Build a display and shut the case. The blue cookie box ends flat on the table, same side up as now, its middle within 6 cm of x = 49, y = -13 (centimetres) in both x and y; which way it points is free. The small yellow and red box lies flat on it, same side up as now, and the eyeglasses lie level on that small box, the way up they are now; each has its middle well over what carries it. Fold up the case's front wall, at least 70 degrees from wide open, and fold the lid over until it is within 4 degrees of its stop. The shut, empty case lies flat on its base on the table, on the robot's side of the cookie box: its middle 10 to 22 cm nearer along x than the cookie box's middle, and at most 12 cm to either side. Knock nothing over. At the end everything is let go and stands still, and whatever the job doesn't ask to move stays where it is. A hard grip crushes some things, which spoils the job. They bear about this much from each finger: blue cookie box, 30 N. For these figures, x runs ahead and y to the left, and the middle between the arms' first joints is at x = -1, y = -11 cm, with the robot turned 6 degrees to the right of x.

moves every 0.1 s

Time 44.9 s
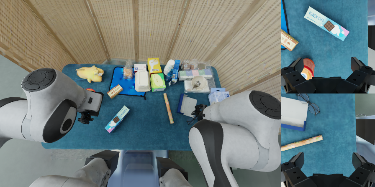C568 R566644269499600498488498401085e551558153 L442644284499600502488501401085e426559166

L504503500500494500495
L507506500500488500495
L516514500500474500500
L524522500500462499500
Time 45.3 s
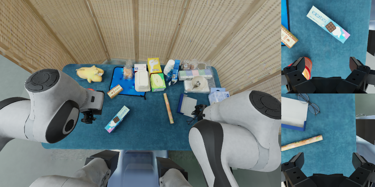C568 R566644269499600498488498401085e551558153 L444644284499600502503502400080e428559166

L530532499499451499500
L533538500498445499500
L531540500498445498500
L529539501498447498500
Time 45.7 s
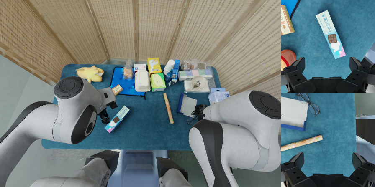C568 R566644269499600498488498401085e551558153 L454652284498600502553503415080e434558169

L521545502498459498500
L515552502498470498500
L508569501498482498500
L503584500498489498500
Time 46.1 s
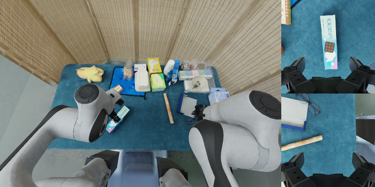C568 R566644269499600498488498401085e551558153 L459666284498600503575503434080e438555177

L501590499498494498500
L501591498497496498500
L502574498496496498500
L503558499496497498500
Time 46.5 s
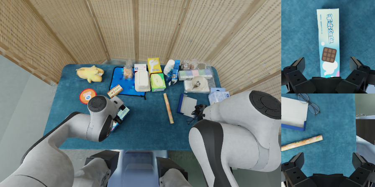C568 R566644269499600498488498401085e551558153 L459690284499600502577502436080e439552195

L503535500497497499500
L501519502
L500508503
L500502504
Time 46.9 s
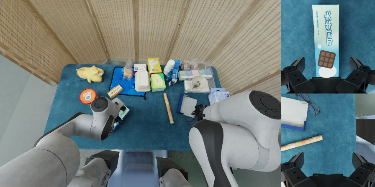C568 R566644269499600498488498401085e551558153 L459696283501600500578499437080e439551205

L500502503
L499502502
L499503501
L499503501
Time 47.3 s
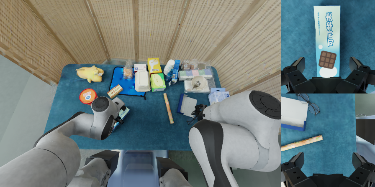C568 R566644269499600498488498401085e551558153 L459696284499600500578501437080e439551205

L500503501
L501503501
L501502500
hold
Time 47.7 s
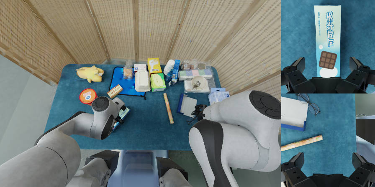C568 R566644269499600498488498401085e551558153 L459696284499600500578500438080e439551206

hold
hold
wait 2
L500507500
L501515500
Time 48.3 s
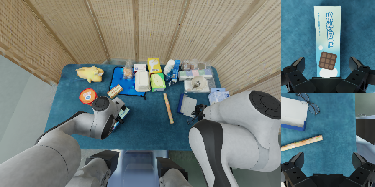C568 R566644269499600498488498401085e551558153 L459697284499600500578501437080e439551207

L501523499
L501529497
L501528496
L501525496
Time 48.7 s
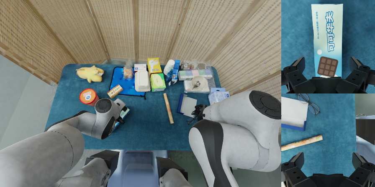C568 R566644269499600498488498401085e551558153 L460704284499600501578501437080e439552216

L500519497
L500514499
L500508500
L499504501
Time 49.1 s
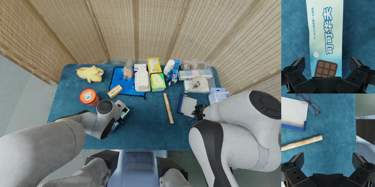C568 R566644269499600498488498401085e551558153 L460708284500600500578500437080e437554222

hold
hold
hold
hold
hold
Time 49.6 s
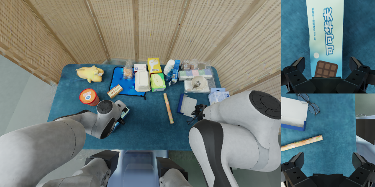C568 R566644269499600498488498401085e551558153 L460708284500600500578500437080e437554223

hold
hold
hold
L500500499500500500473
L500500499500500500473
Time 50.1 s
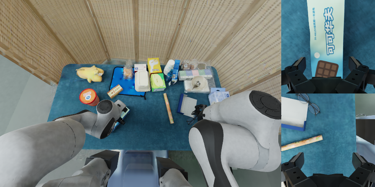C568 R566644269499600498488498401085e551558153 L460708284500600500578500437070e437554223

L500500499500500500476
L500499499500500500491
hold
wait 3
L500489499
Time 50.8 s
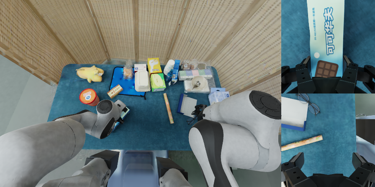C568 R566644269499600498488498401085e551558153 L460708284500600500578500438053e437554222

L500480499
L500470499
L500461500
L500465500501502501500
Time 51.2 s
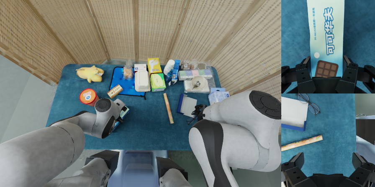C568 R566644269499600498488498401085e551558153 L460704284500600499579499439053e438553217

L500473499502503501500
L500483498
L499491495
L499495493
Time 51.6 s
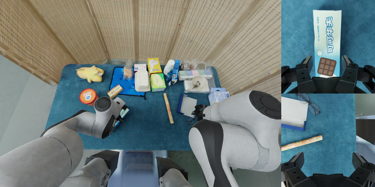C568 R566644269499600498488498401085e551558153 L460699286499600501579501438053e439552211

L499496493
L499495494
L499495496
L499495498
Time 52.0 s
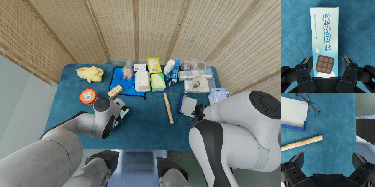C568 R566644269499600498488498401085e551558153 L460699284500600500578500437053e439552209

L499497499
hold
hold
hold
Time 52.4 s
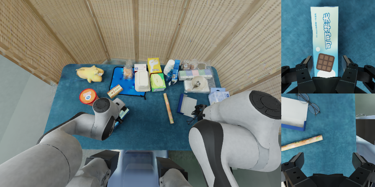C568 R566644269499600498488498401085e551558153 L460698284499600501578501437053e440551207

L501502501
L501502501
L501502501
L501502501
L501502501
L501502501
L501502501
L499508501499500500527
L497515501499500500527
L497521501499500500524
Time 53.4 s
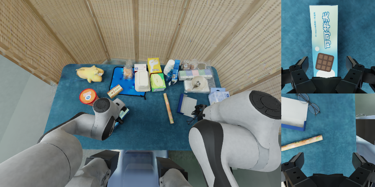C568 R566644269499600498488498401085e551558153 L460699283500600500578500437074e439552209

L496526503500500500512
L497526503
L498524503
L500519503
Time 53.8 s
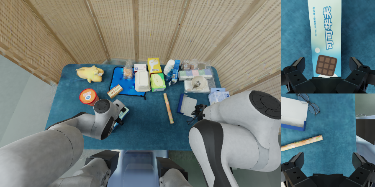C568 R566644269499600498488498401085e551558153 L458705283500600499577500436080e438552217

L502515503
L502510504
L502506505
L502503506
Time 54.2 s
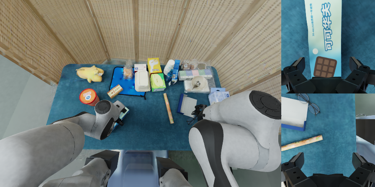C568 R566644269499600498488498401085e551558153 L458708282500600498577499436080e437553221

L501502506
L501502506
L501502506
L502502505
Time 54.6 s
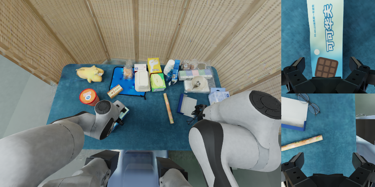C568 R566644269499600498488498401085e551558153 L458708283499600500577500437080e437553221

L502502503
L503502502
L502501501
hold
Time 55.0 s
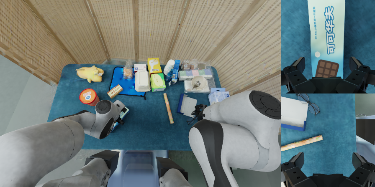C568 R566644269499600498488498401085e551558153 L459708284500600500578500437080e437554223

hold
hold
hold
hold
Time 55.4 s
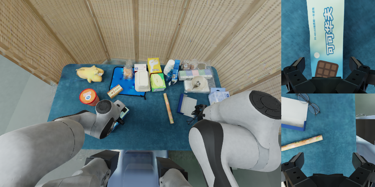C568 R566644269499600498488498401085e551558153 L459708284500600500578500437080e437554223

L499499500500500500473
L499499500500500500473
L499499500500500500476
L500499500500500500491
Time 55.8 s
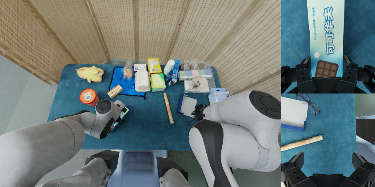C568 R566644269499600498488498401085e551558153 L459708284500600500578500437053e437554223

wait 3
L500499499
L500489499
L500479499
L499469499
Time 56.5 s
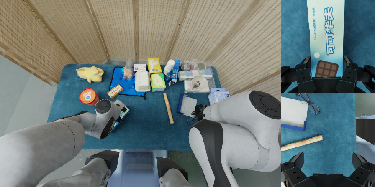C568 R566644269499600498488498401085e551558153 L459707284501600499579499438053e437553221

L498461500
L498467499
L499475498502502501500
L500485497
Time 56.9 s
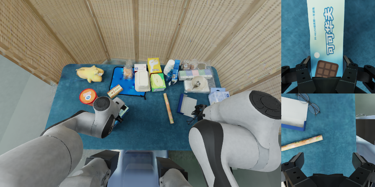C568 R566644269499600498488498401085e551558153 L459699285499600500578501438053e439552211

L499493495
L499497493
L499497493
L498497494
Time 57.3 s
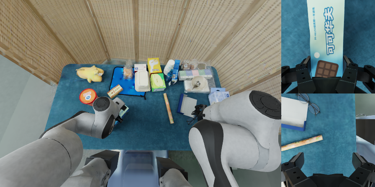C568 R566644269499600498488498401085e551558153 L459699285500600500578500437053e440552210

L498496496
L498496498
L498497500
L499498500
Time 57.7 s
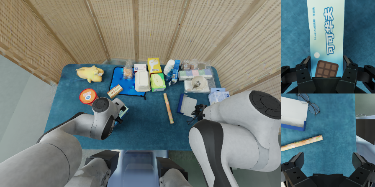C568 R566644269499600498488498401085e551558153 L459698284499600500578501437053e440551208

hold
hold
hold
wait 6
L508499505500504500500
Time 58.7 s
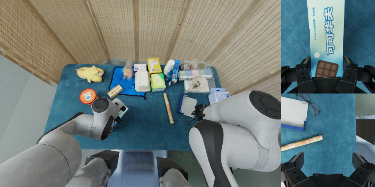C568 R566644269499600498488498401085e551558153 L459698284499600500577501437053e440551207

L515497509500508500500
L533492520500517500500
L549488530499524500500
L566488541499532500500
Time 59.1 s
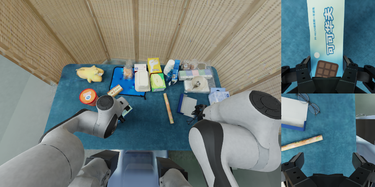C568 R566644269499600498488498401085e551558153 L466694287499600501566501425053e440552208

L577492548499537500500
L583502551498540500500
L584511553497541500500
L579520550496538499500
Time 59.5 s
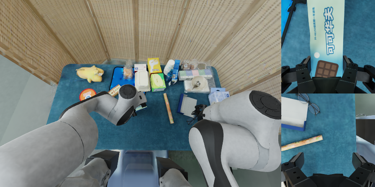C568 R566644269499600498488498401085e551558153 L489691300499600503531503405053e441554221

L573525548496535499500
L557532540497527499500
L542536533498520500500
L525537524499512500500
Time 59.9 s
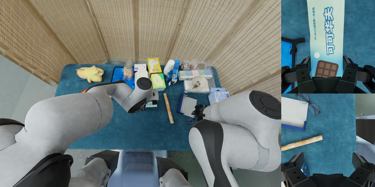C568 R566644269499600498488498401085e551558153 L505698308500600500504500400053e443562241

L512535517500507501500
L506529513501504500500
L505523512502503500500
L506517512503502499500
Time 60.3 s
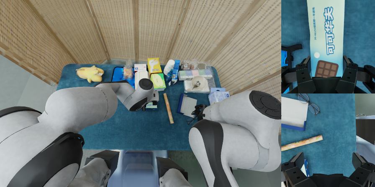C568 R566644269499600498488498401085e551558153 L506706309499600497500497400053e444566248

L506514512503501499500
L507511512503501499500
L507508511503501499500
L507507511503500499500
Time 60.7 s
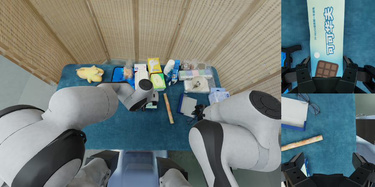C568 R566644269499600498488498401085e551558153 L506707309499600497500497400053e445567249

L507506511504500499500
L506505511504500500500
L506505510503500500500
L506505508
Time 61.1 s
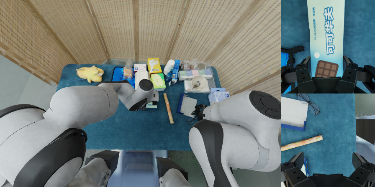C568 R566644269499600498488498401085e551558153 L506708311499600499499499400053e445568250

L505505506
L503503503
L502502501
L501502499
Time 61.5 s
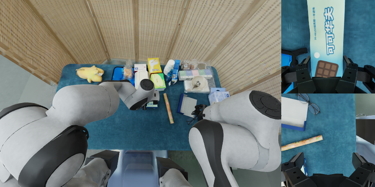C568 R566644269499600498488498401085e551558153 L507708312499600500499500400053e445569251

L500502499
L500502499
L500502499
L500502499
L500502499
L500502499
L500502499
L500502499
L500502499500500499527
L500502499500500499527
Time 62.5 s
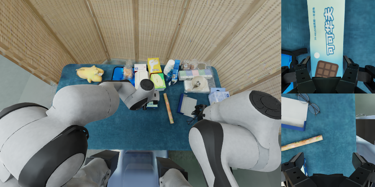C568 R566644269499600498488498401085e551558153 L508709312500600500499500400061e445569251

L500501499500500500525
L498498500500500500513
L497487502
L497478503
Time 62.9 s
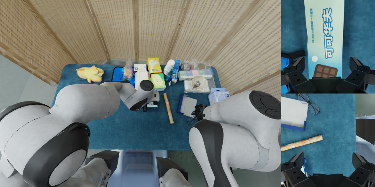C568 R566644269499600498488498401085e551558153 L508710312501600500500500400080e445570252

L488467505501497501500
L480457506500495501500
L459456512499488501500
L442459517499482501500
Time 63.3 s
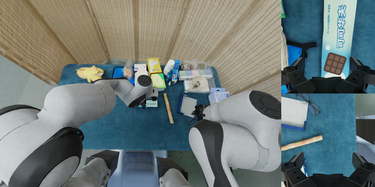C568 R566644269499600498488498401085e551558153 L504702318501600502508502400080e442567249

L427468521498478501500
L419476521498476501500
L418484520497475500500
L421489519497474500500
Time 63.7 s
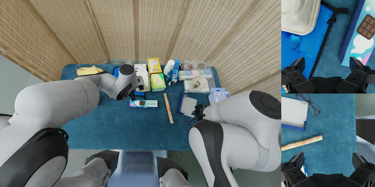C568 R566644269499600498488498401085e551558153 L480697329499600502532502405080e436564246

L424494518497473499500
L428497519498473499500
L437500520498474499500
L445503521498476498500
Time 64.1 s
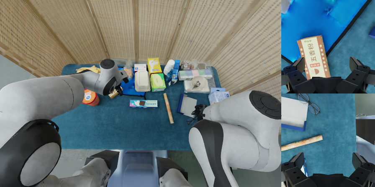C568 R566644269499600498488498401085e551558153 L455698337497600502556503417080e431564247

L463505517498481497500
L476507513498486497500
L492504506498491497500
L502500502498495497500
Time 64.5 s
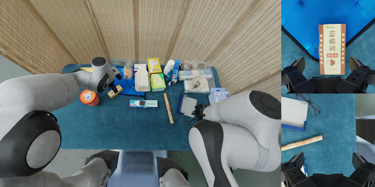C568 R566644269499600498488498401085e551558153 L445701341497600501566503425080e428566250

L506497500499497497500
L507495499499498497500
L507494498499498497500
L507494498499498497500
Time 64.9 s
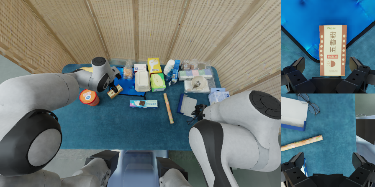C568 R566644269499600498488498401085e551558153 L446702342498600501568502426080e428567251

L506494498499499497500
L504495497
L502496497
L500496497
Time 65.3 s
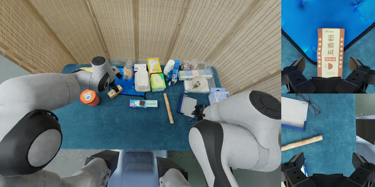C568 R566644269499600498488498401085e551558153 L447701342500600500569500428080e429567251

L498496497
L498496497
L498497498
L498498498
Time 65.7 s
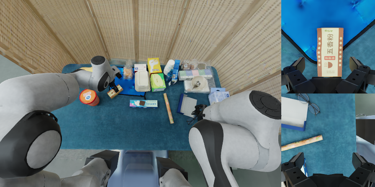C568 R566644269499600498488498401085e551558153 L447700341500600500568500427080e429566250

L499500498
L499501498
L499502498
L499502498
L499501498
hold
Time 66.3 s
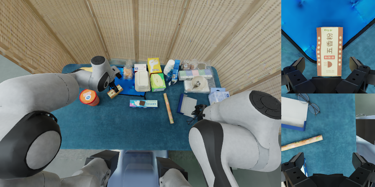C568 R566644269499600498488498401085e551558153 L447700341500600500568500426080e429566250

hold
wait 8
L502509500
L503518499
L503526499
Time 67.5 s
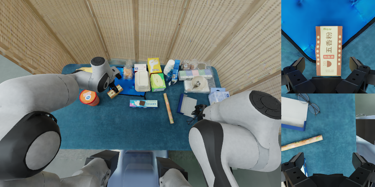C568 R566644269499600498488498401085e551558153 L447701340500600500568500426080e429566250

L503532499
L503533502
L503532504
L503527506
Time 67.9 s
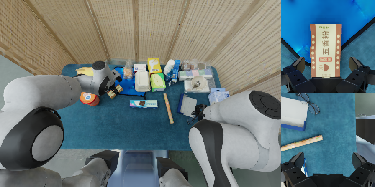C568 R566644269499600498488498401085e551558153 L447708338502600500568499427080e428568253

L502523507
L501517507
L501512508
L501509509
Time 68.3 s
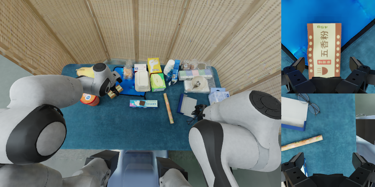C568 R566644269499600498488498401085e551558153 L448711338502600499568498427080e428570254

L501508509
L501509509
L501509509
L501508508
L501507507
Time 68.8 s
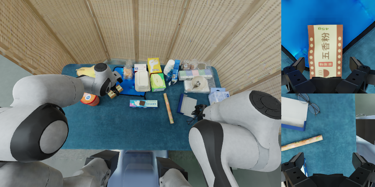C568 R566644269499600498488498401085e551558153 L448712339501600500567499426080e429571255

L501505505
L500502503
hold
L499498499
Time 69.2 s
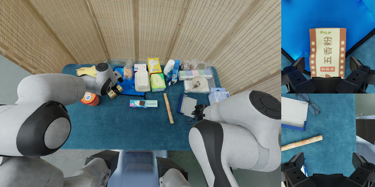C568 R566644269499600498488498401085e551558153 L448713341500600500568500426080e429572257

L499497498
L499498498
L499498498
L499498498
L499498498
L499498498
L499498498
L499497498500500500460
L499497498500500500460
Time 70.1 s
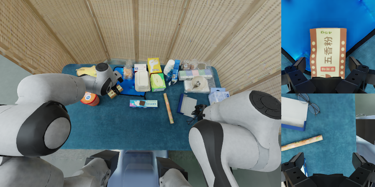C568 R566644269499600498488498401085e551558153 L448713341500600500568500427070e429572257

L499497498500500500460
L499498498500500500460
L500500497500500500460
L500500497499500500460
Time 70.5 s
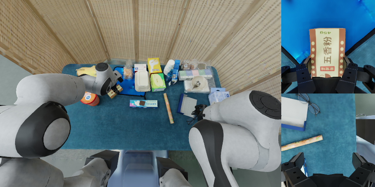C568 R566644269499600498488498401085e551558153 L448713340500600500568500427052e429572257

L501491497500500500460
L501481498
L515469492500506500490
L529460485499511500490
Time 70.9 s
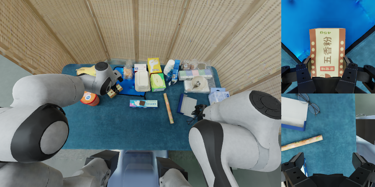C568 R566644269499600498488498401085e551558153 L449709340499600501567501426052e430569254

L552457473499519500490
L567457465499525500490
L578465458499530500490
L582473455498532500490
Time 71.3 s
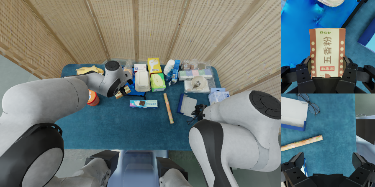C568 R566644269499600498488498401085e551558153 L469697332499600502548502412052e435563245

L582483455498533499490
L581489457498533499490
L575496461498531499490
L571500464498530499490
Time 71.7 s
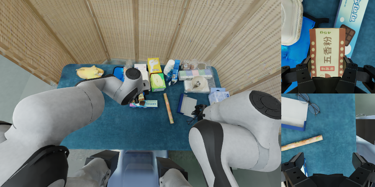C568 R566644269499600498488498401085e551558153 L494694318500600501519501402052e441561240

L554502474498525500490
L541504482499520500490
L523505493499513500490
L512505500498508500490
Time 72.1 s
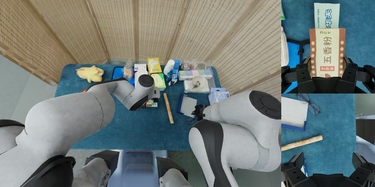C568 R566644269499600498488498401085e551558153 L505693311499600502503502400052e444561239

L506505504498505499490
L505505505498504499490
L505505505498504499490
L505505505498504499490
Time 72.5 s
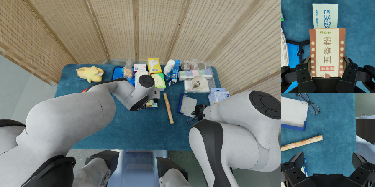C568 R566644269499600498488498401085e551558153 L506694311499600502500502400052e444561239

L505505505498503499490
L504503505
L503502504
L502500502
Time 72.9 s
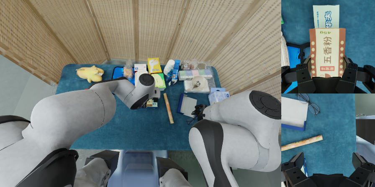C568 R566644269499600498488498401085e551558153 L507695313500600500498500400052e444562241

hold
L501498498
L500498498
L500498497
L500498497
L500498497
L500498498
L500498498
L499498498
L499498498
L498505498
L498512499500501500490
L498517499
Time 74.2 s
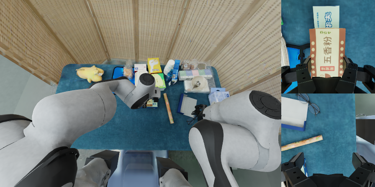C568 R566644269499600498488498401085e551558153 L507696312500600500498500400052e445563242

L498521500
L499523502
L500522504
L501519504
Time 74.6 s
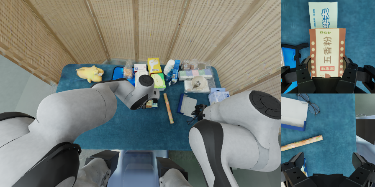C568 R566644269499600498488498401085e551558153 L506699311500600498498498400052e445564244

L502514504
L502511505
L502508505
L502508506
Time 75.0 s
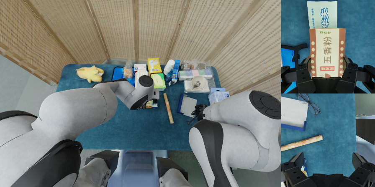C568 R566644269499600498488498401085e551558153 L506700311500600498497498400052e445564245

L501508506
L501508504
L501506502
L501504500
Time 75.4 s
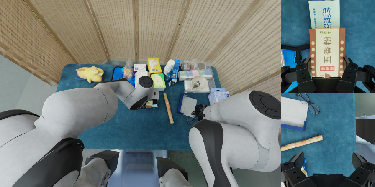C568 R566644269499600498488498401085e551558153 L506701312500600500496500400052e445565245

L501504500
L501503500
L501503500
L501503500
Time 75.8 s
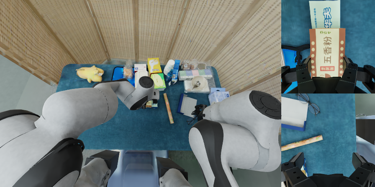C568 R566644269499600498488498401085e551558153 L506701312500600500497500400052e445565245

L501503500
L501503500
L501503500
L501503500
L501503500
R506506503500496500460 L501503500500500500526
R512512506500493500460 L501503500500500500526
R527527513500483500460 L501503500500500500526
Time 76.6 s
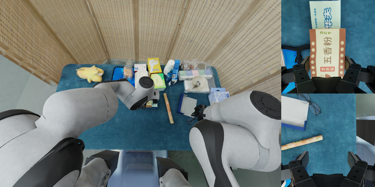C568 R567645270499600499491499400061e551558154 L506702312500600501497501400066e445565246

R542542520500476499460 L501502500499500500518
R555557526500469499476 L499489500500500500507
R561567529499465499484 L498477501
R564571531498462499500 L485460497
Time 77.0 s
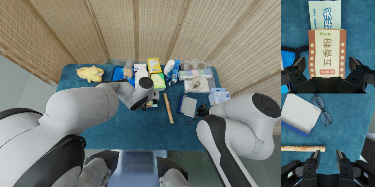C568 R581658276499600502521502402029e556554166 L507703313500600501497501400078e445565245

R564571533498461498500 L470446490
R560570533498463498500 L446438479
R557568534498465497500 L426435469
R540570528498476497500 L411439461
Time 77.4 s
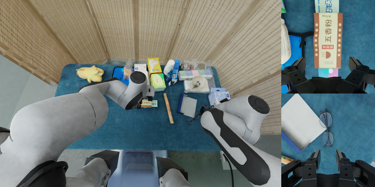C568 R599678282499600502554502416028e562551189 L495689312502600501498501400078e442558233

R523574522498485499500 L406444456
R510564515498493499500 L405451454
R504552511498496499500 L407456453
R503531509 L409463453
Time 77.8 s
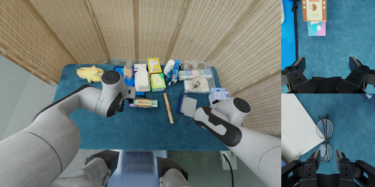C568 R603697284500600499561499421028e564554209 L468676304499600501498501400078e438552208

R502514509 L411468453
R502504509 L417476455
R501500509 L424481457499502498500
R500501508 L442487463499502497500
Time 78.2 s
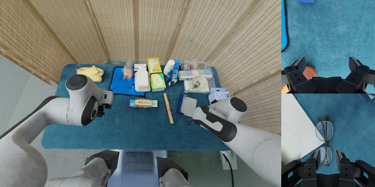C568 R603698285501600499561499421028e564555212 L442670295498600501499501400078e436552190

R500501507 L458490469500502498500
R500502505 L477493477500503498500
R500503504 L490495482499503499500
R501503502 L497495485499503499500
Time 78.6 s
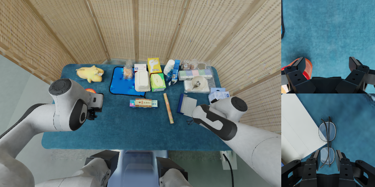C568 R603698286500600500562500422028e564555213 L434669291499600501499501400078e436553185

R501503501 L499495487499503499500
R501502500 L499495487499503499500
R501501500 L499495487499503499500
L499495489
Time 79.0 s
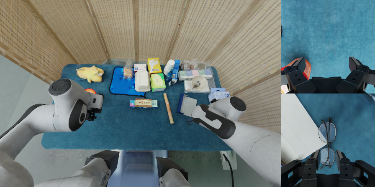C568 R603699287500600500562500422028e564556214 L434669290499600500497500400078e436553183

L499496492
L500497496
L502499498
L503501500
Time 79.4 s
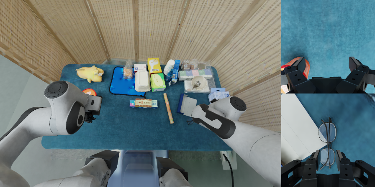C568 R603699287500600500562500422028e564556214 L433668288500600501496501400078e437554180

L503502501
L502502502
L501501502
L500501502
L500501502
L500501502
L500501502
L500501502
R500506499 L500501502
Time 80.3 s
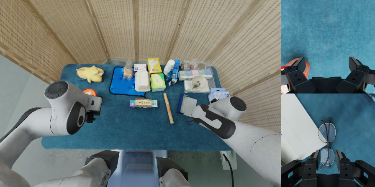C568 R603699287500600500562500422028e564556214 L434668288500600501497501400078e437554180

R500513499 L500501502
R500522499500499500500 L501501502
R501530499 L501501502
R500533499 L501501503
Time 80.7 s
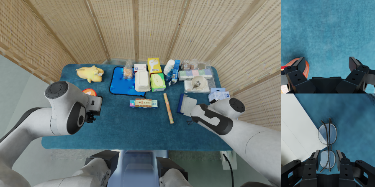C568 R603703287500600501562501422028e564557218 L434668288500600500497500400078e437554180

R500532499 L500500503
R500526499 L500500503
R501521500 L500499502
R502516501
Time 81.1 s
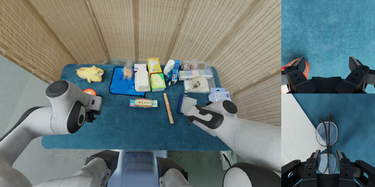C568 R602710286500600500563499422028e564560224 L434668288500600500497500400078e437554181

R503513502
R504509502
R504506502
R503505502
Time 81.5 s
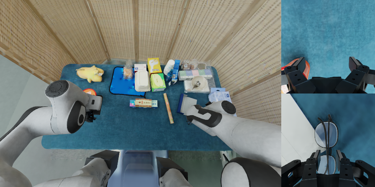C568 R603712286501600500563499422028e564561226 L434668288500600500497500400078e437554181

R502504502
R502504502
R502504502
R502504502
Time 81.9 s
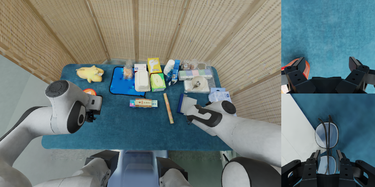C568 R603712286500600500563500422028e564561226 L434668288500600500497500400078e437554181

R502503501
R501502501
hold
hold
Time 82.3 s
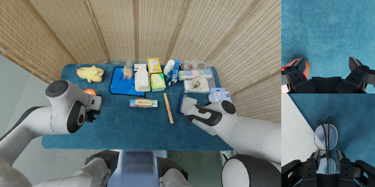C568 R603713287500600500563500422028e565562227 L434668288500600500497500400078e437554181

hold
hold
hold
R500499500500500500472
R500499500500500500472
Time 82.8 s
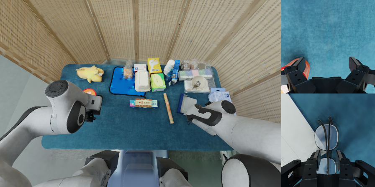C568 R603713287500600500563500422020e565562227 L434668288500600500497500400078e437554181

R500499500500500500472
R499499499500500500487
R499499499500500500493
R499499499500500500493
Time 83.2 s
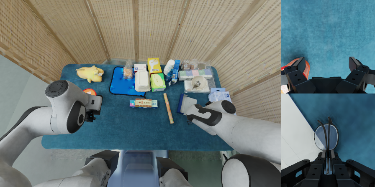C568 R603713287500600500563500422007e565561226 L434668288500600500497500400078e437554181

R499491499500500500493
R498483499
R486468502500502500493
R473455505500505500493
R448449510500510501493
R429449512500513501493
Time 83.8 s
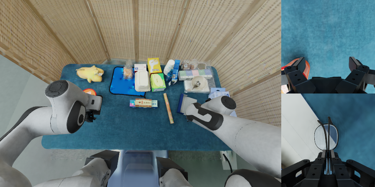C568 R597704291500600500558500419007e562558221 L434668288500600500497500400078e437554181

R416457511500516501493
R412466508499517500493
R412473507499517500493
R416477507499517499493
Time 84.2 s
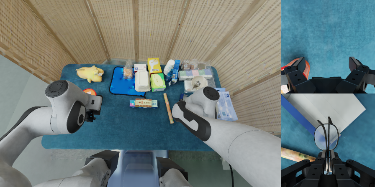C568 R570695298498600501544501410007e557555213 L434668288500600500497500400078e437554181

R419478508499518498493
R422477511499518498493
R422479514499518498493
R423481517499518498493
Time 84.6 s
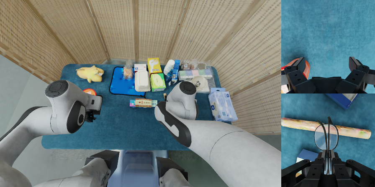C568 R543690303498600501528502404007e552554211 L434668288500600500497500400078e437554181

R423486518498519497493
R423493520498519497493
R428500521498518497493
R433506522498516497493
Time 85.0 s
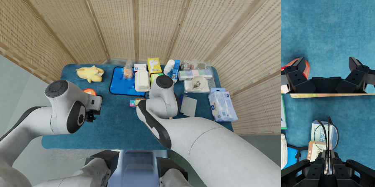C568 R518686307497600502510502401007e546556214 L434668288500600500497500400078e437554181

R450508519498513496493
R465508516498511496493
R484506511498507496493
R496503507499505496493
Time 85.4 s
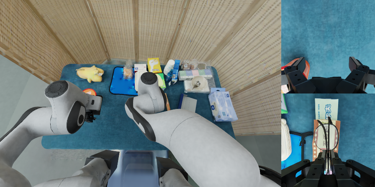C568 R505688311497600500502501400007e542559220 L434668288500600500497500400078e437554180

R503500504499503496493
R505499502499503496493
R505498501499502496493
R505498502499502496493
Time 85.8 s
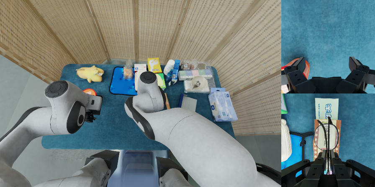C568 R505688311498600500500500400007e541559221 L434668288500600500497500400078e437554180

R504499502500502497493
R503499502
R502501501
hold
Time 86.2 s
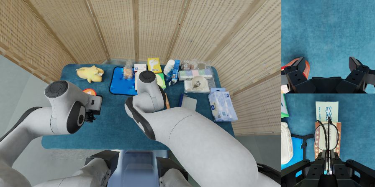C568 R506688312500600500499500400007e541559221 L434668288500600500497500400078e437554180

hold
hold
hold
hold
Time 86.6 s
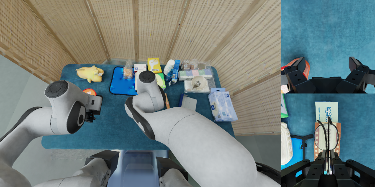C568 R506688312500600500499500400007e541559221 L434668288500600500497500400078e437554180

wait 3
R499506500
R498513501
R498518501500501500493
R498521502
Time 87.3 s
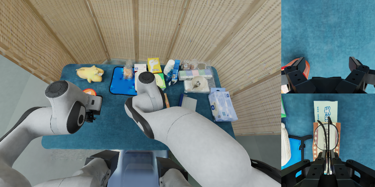C568 R506691311500600499499499400007e540560222 L434668288500600500497500400078e437554180

R498519503
R498515503
R498509503
R498504503
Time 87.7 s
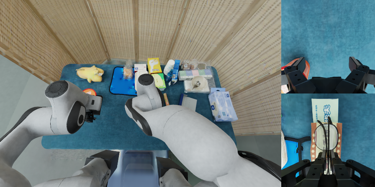C568 R506696311501600498498498400007e539562225 L434668288500600500497500400078e437554180

R498500503
R498499503
R498500502
hold
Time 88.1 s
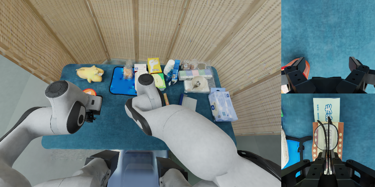C568 R506695312500600499498499400007e539562225 L434668288500600500497500400078e437554180

hold
hold
hold
R500501498
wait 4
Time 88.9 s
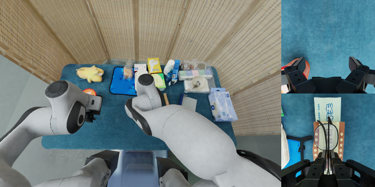C568 R506696312500600500498500400007e539562226 L434668288500600500497500400078e437554180

R500500498500500500519
R500500498500500500519
R500499498500500500519
R500499499500500500509
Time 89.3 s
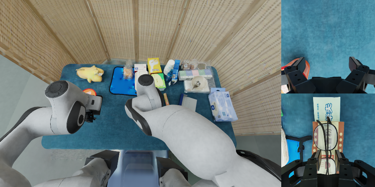C568 R505696312500600500498500400025e539562225 L434668288500600500497500400078e437554180

R502490500500502500500
R504481500500503500500
R521474501500515500500
R537467502500526500500
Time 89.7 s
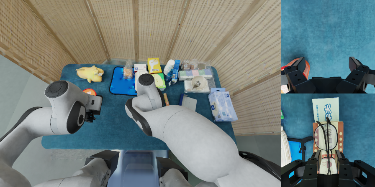C568 R507694313500600500490500401025e540561224 L434668288500600500497500400078e437554180

R561469501499540500500
R577474499499550500500
R586483497499556501500
R587490495499558502500
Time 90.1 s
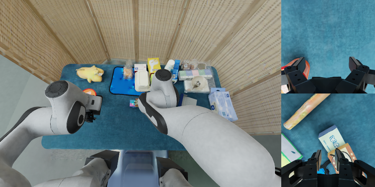C568 R529689316502600501443502418025e545559221 L434668288500600500497500400078e437554180

R584496494499559502500
R580500496499560503500
R578505498500560503500
R577509500501560503500
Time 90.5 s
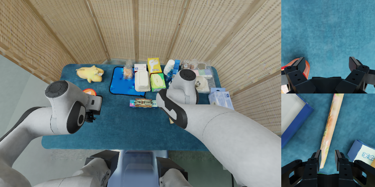C568 R555690316502600500405502468025e551558221 L434668288500600500497500400078e437554180

R573514502501557502500
R569520504501553502500
R553521505500542502500
R540519507500532502500
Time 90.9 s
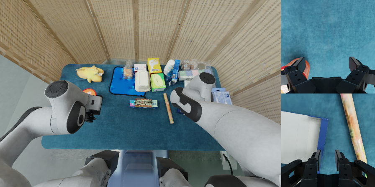C568 R575694314501600500402501519025e554559224 L434668288500600500497500400078e437554180

R522512509500519501500
R510506510500510501500
R503502510500505501500
R501500509
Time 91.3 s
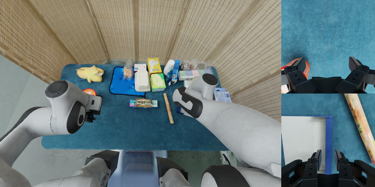C568 R579696315502600500405502530025e554561227 L434668288500600500497500400078e437554180

R501500508
R500501508
R501501506
R501502504
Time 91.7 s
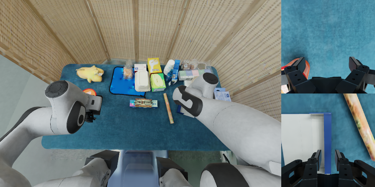C568 R579696317501600501405501532025e554561227 L434668288500600500497500400078e437554180

hold
hold
hold
R500498498
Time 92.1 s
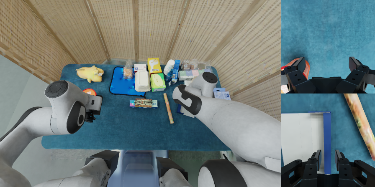C568 R579697317501600500405501533025e554562229 L434668288500600500497500400078e437554180

R500498498
R500498498
R500498499
R500498499
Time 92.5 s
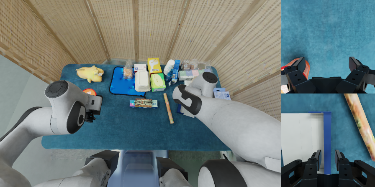C568 R579697317500600499405501532025e554562229 L434668288500600500497500400078e437554180

R500498499
R500498499
R501505499500500501517
R501512498500500501517
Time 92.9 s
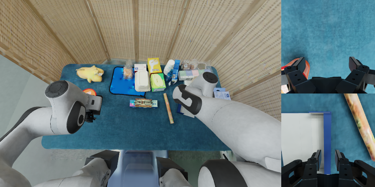C568 R579697317500600500405500532032e554562229 L434668288500600500497500400078e437554180

R501521498500500500516
R501529498
R500533500
R500532501
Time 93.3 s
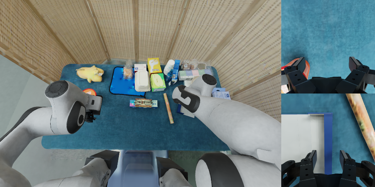C568 R579702316499600499405499532042e554564232 L434668288500600500497500400078e437554180

R501528502
R501523503
R501518504
R501515505
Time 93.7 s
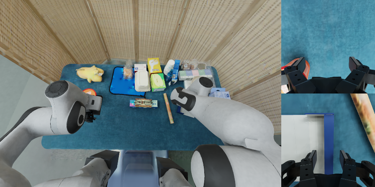C568 R579708315499600498405500532042e553566235 L434668288500600500497500400078e437554180

R501511505
R501508505
R500506505
R500506506
R500506506
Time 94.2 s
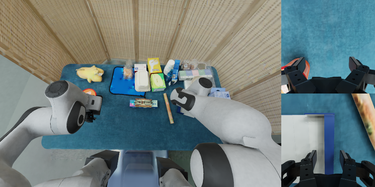C568 R579709315499600498405500532042e553567236 L434668288500600500497500400078e437554180

R500506506
R500506504
R501505503
R501503502
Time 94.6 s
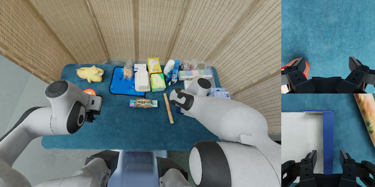C568 R579710316500600499405500531042e553568237 L434668288500600500497500400078e437554180

hold
hold
R500498500
R499498499
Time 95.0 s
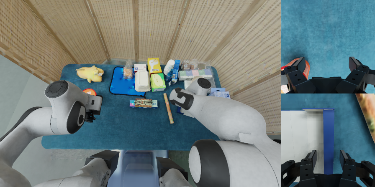C568 R580711317500600500405500531042e553568238 L434668288500600500497500400078e437554180

R499499499
R499499499
R499499499
R499499499
R499499499
R499499499
R499498499500500500460
R499498499500500500460
R499498499500500500460
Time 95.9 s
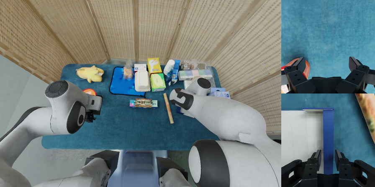C568 R580711317500600500405500531021e553568238 L434668288500600500497500400078e437554180

R499498499500500500474
R499498498500500500484
R499498498500500500484
R499490498500500500484
R499481498
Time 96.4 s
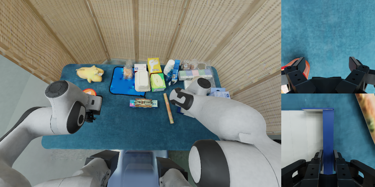C568 R579710317500600500405500531016e553567237 L434668288500600500497500400078e437554180

R490468490500494500490
R481458482500487500490
R464452465499475500490
R450451449499465500490
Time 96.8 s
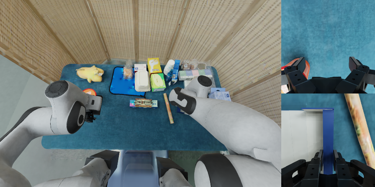C568 R573701315500600500402500518016e553562229 L434668288500600500497500400078e437554180

R440456436499458500490
R434462430500454500490
R432467428500452500490
R433469428500452500490
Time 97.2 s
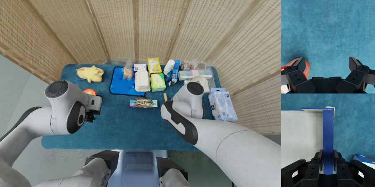C568 R553691298499600499404499473016e554554209 L434668288500600500497500400078e437554180

R435470430501451499490
R437469432501451499490
R438476433501451499490
R438482434502450499490
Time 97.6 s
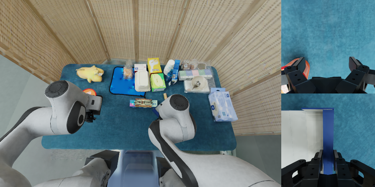C568 R531684280499600498428498431016e557551191 L434668288500600500497500400078e437554180

R445503440502455499490
R452521446502459499490
R470537463500471500490
R484547479499482500490
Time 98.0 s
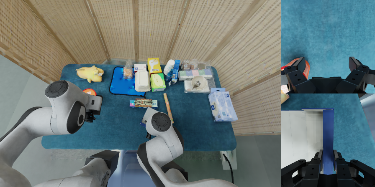C568 R517689264499600499459499409016e558551186 L434668288500600500497500400078e437554181

R496541495491490504490
R501534505482495506490
R503525514472497510490
R503517521465498512490
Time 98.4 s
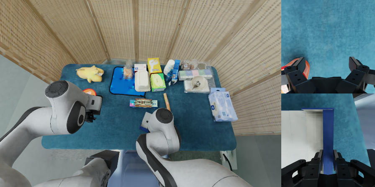C568 R517697261490598480465478409016e553552198 L434668288500600500497500400078e437554181

R502513527461498513490
R503514530461498513490
R505518529464498511490
R507522527467498509490
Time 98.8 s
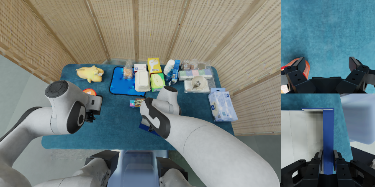C568 R518696266477581446471441424016e544558218 L434668288500600500497500400078e437554181

R506522522473498507490
R505520518477498507490
R503516514482498506490
R502513512485499505490
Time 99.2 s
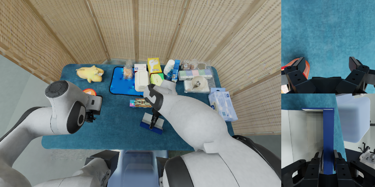C568 R519700270472565429477424440016e538568235 L434668288500600500497500400078e437554181

R502513511489499504490
R502513510492499503490
R502511509494499502490
R502509507496499501490
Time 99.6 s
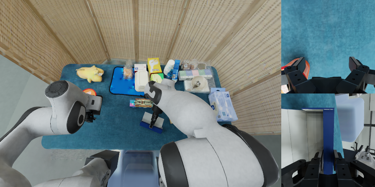C568 R519702271471559424479419445016e537573241 L434668288500600500497500400078e437554181

R502507506
R502506505
R502505504
R503505504
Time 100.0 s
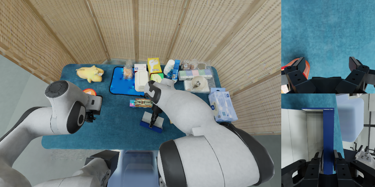C568 R519703272471558424479418446016e537575242 L434668288500600500497500400078e437554181

R503505503
R502505503
R502504502
hold
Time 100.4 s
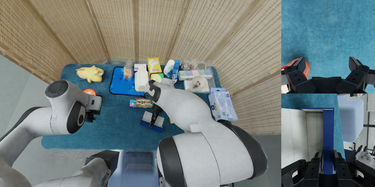C568 R519704272471557423480418447016e537576244 L434668288500600500497500400078e437554181

hold
R500498499
R500497499
R500497499
R500497499
R500497499
R500497499
R500497499
R500497499
R499494497505500498490
R498492495510500496490
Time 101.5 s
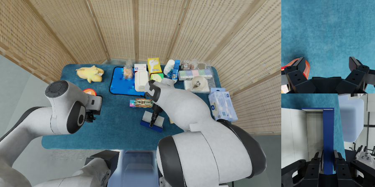C568 R519704273471558423480418446016e537576243 L434668288500600500497500400078e437554181

R497492490521500492490
R495492483529500488490
R495493474535500485490
R496494469538499484490
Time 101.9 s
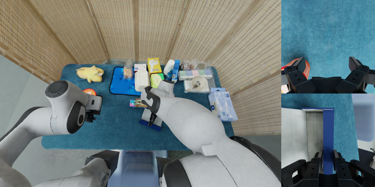C568 R517705274477579443472438426016e538566231 L434668288500600500497500400078e437554181

R499497467537499484490
R500499468536500485490
R501503473532500487490
R501505478528500490490
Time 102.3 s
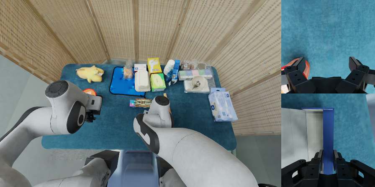C568 R516706268491596474465472410016e542556213 L434668288500600500497500400078e437554181

R501505483523499492490
R500505487519499493490
R499505491515499495490
R498505492513500497490
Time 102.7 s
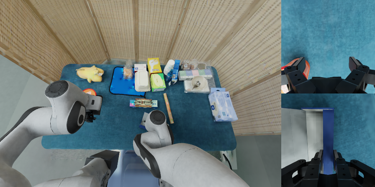C568 R517709265498600491464491407016e544554208 L434668288500600500497500400078e437554181

R497504494510500498490
R497505494508500498490
R497503494505499499490
R496502495504499500490
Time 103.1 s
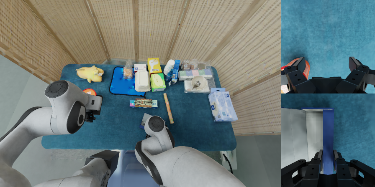C568 R517710264500600497464498407016e543554208 L434668288500600500497500400078e437554181

R496502496503499500490
R496501497
R496501496
R496501496
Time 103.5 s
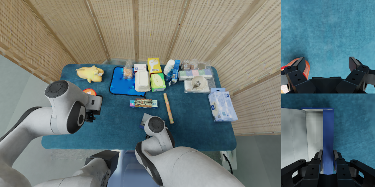C568 R517710264500600499464499407016e543554208 L434668288500600500497500400078e437554181

R497502496
R499501497
hold
hold
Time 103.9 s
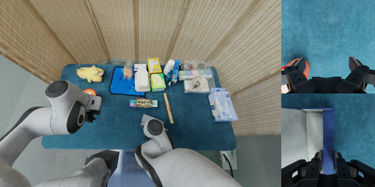C568 R516711263500600500465500406016e543554208 L434668288500600500497500400078e437554181

R502500502
R501500502
hold
hold
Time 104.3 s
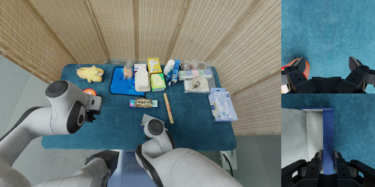C568 R516711263500600500464500407016e543554208 L434668288500600500497500400078e437554181

hold
R499500501500500500539
R500499501500500500539
R500499501500500500539
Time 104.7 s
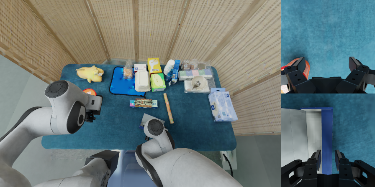C568 R516711263500600500464500407032e543554208 L434668288500600500497500400078e437554181

R500499501500500500529
R500491500500500500516
R500482500
R502467507
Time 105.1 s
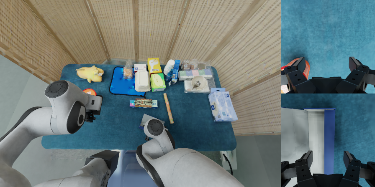C568 R516709264501600501465501406055e545554207 L434668288500600500497500400078e437554181

R506455512
R511449522
R516448529
R522462539
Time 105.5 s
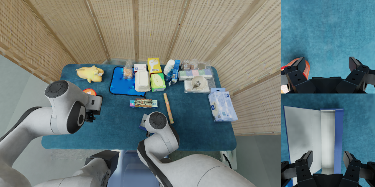C568 R518697271500600501464501407055e552552199 L434668288500600500497500400078e437554181

R525478545
R524501542
R520520535498498499500
R511535519496498498500
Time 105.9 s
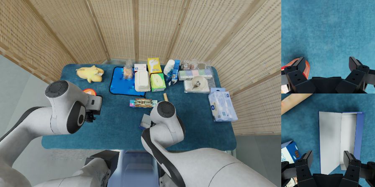C568 R524693281499600503464502407055e554552200 L434668288500600500497500400078e437554181

R504544508497499498500
R497535492497499499500
R490521480
R485507471
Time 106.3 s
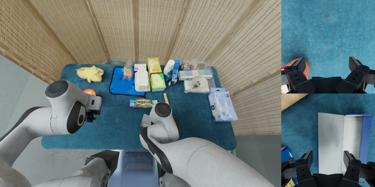C568 R524702280502600500465501406055e548554207 L434668288500600500497500400078e437554181

R483497464
R483495460
R484493456
R486498457
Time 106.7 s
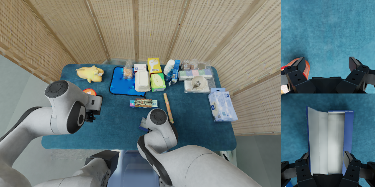C568 R519703271501600499465500406055e548553204 L434668288500600500497500400078e437554181

R487503459
R489508464
R491511469
R494511476
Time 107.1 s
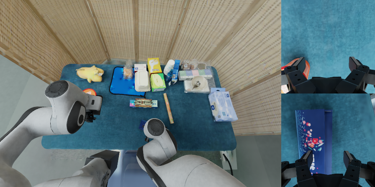C568 R515705261500600500465500406055e549552202 L434668288500600500497500400078e437554181

R495511482
R497511487
R498512490
R498511492
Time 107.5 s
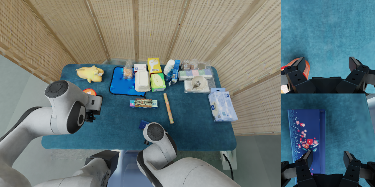C568 R515706259499600501466501406055e548552202 L434668288500600500497500400078e437554181

R499510493
R499509494
R499509495
R499509495
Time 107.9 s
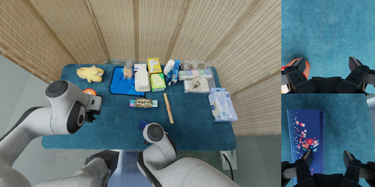C568 R514707258499600501466501406055e548552202 L434668288500600500497500400078e437554181

R499509495
R500508496
R500506498
R501503500
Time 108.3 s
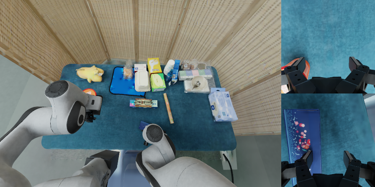C568 R514709257500600500465500406055e546553203 L434668288500600500497500400078e437554181

R502501501
hold
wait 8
R501492500
R501484500
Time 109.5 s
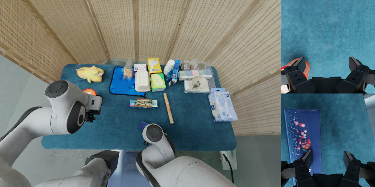C568 R514709257500600499464499407055e547553203 L434668288500600500497500400078e437554181

R503464500
R504445500
R508427501503500501500
R511416502505500502500
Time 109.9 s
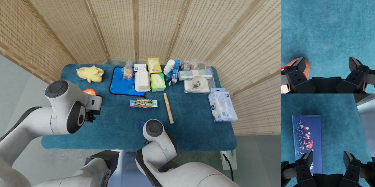C568 R516700257502600494465495407055e553551195 L434668288500600500497500400078e437554181

R512424501507500503500
R512437500507500503500
R509459498507499502500
R507477497506499501500
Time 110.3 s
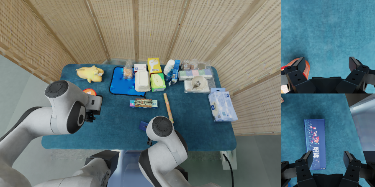C568 R518684258500600496463496407055e566552178 L434668288500600500497500400078e437554181

R506489497505498500500
R505494497505498499500
R505493498505498499500
R504492499505498499500
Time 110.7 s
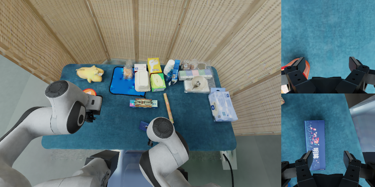C568 R519683257501600496465497407055e567553176 L434668288500600500497500400078e437554181

R503492499505500500500
R501491500504501501500
R500492500503501502500
R499493500502501502500
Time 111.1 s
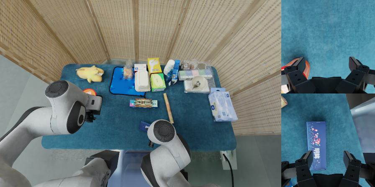C568 R519682257501600499465499406055e569553173 L434668288500600500497500400078e437554181

R499496500
hold
hold
R500502501
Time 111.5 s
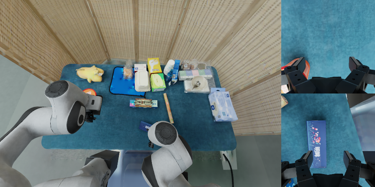C568 R519681257499600500464500407055e570554171 L434668288500600500497500400078e437554181

R500502501
R500502501
R500502501
R500502501
R500502501
R500502501
R500502501
R499502501
R499502501
R499502502
R499501502
R498500503
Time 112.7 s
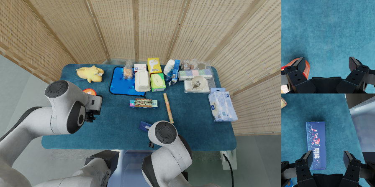C568 R520682256500600499464499407055e570554172 L434668288500600500497500400078e437554181

R498499503
R498499503
R498499501
hold
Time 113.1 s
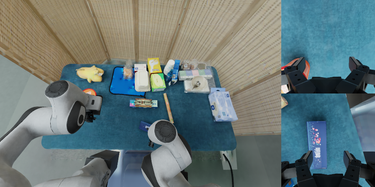C568 R520681257500600499464499407055e569553172 L434668288500600500497500400078e437554181

hold
hold
hold
hold
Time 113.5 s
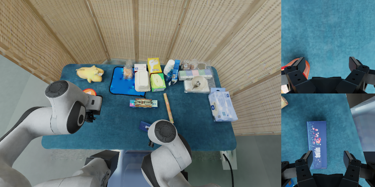C568 R520681257500600499464499407055e569553173 L434668288500600500497500400078e437554181

hold
hold
hold
hold
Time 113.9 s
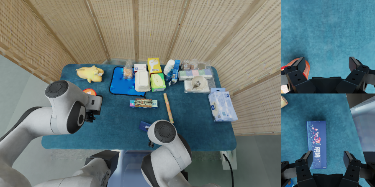C568 R519681257500600499464499407055e569553173 L434668288500600500497500400078e437554181

hold
hold
hold
hold
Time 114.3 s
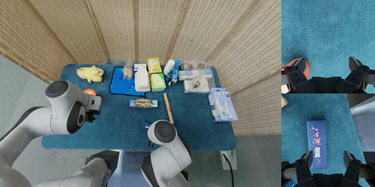C568 R519681257500600499464499407055e569553173 L434668288500600500497500400078e437554181

done
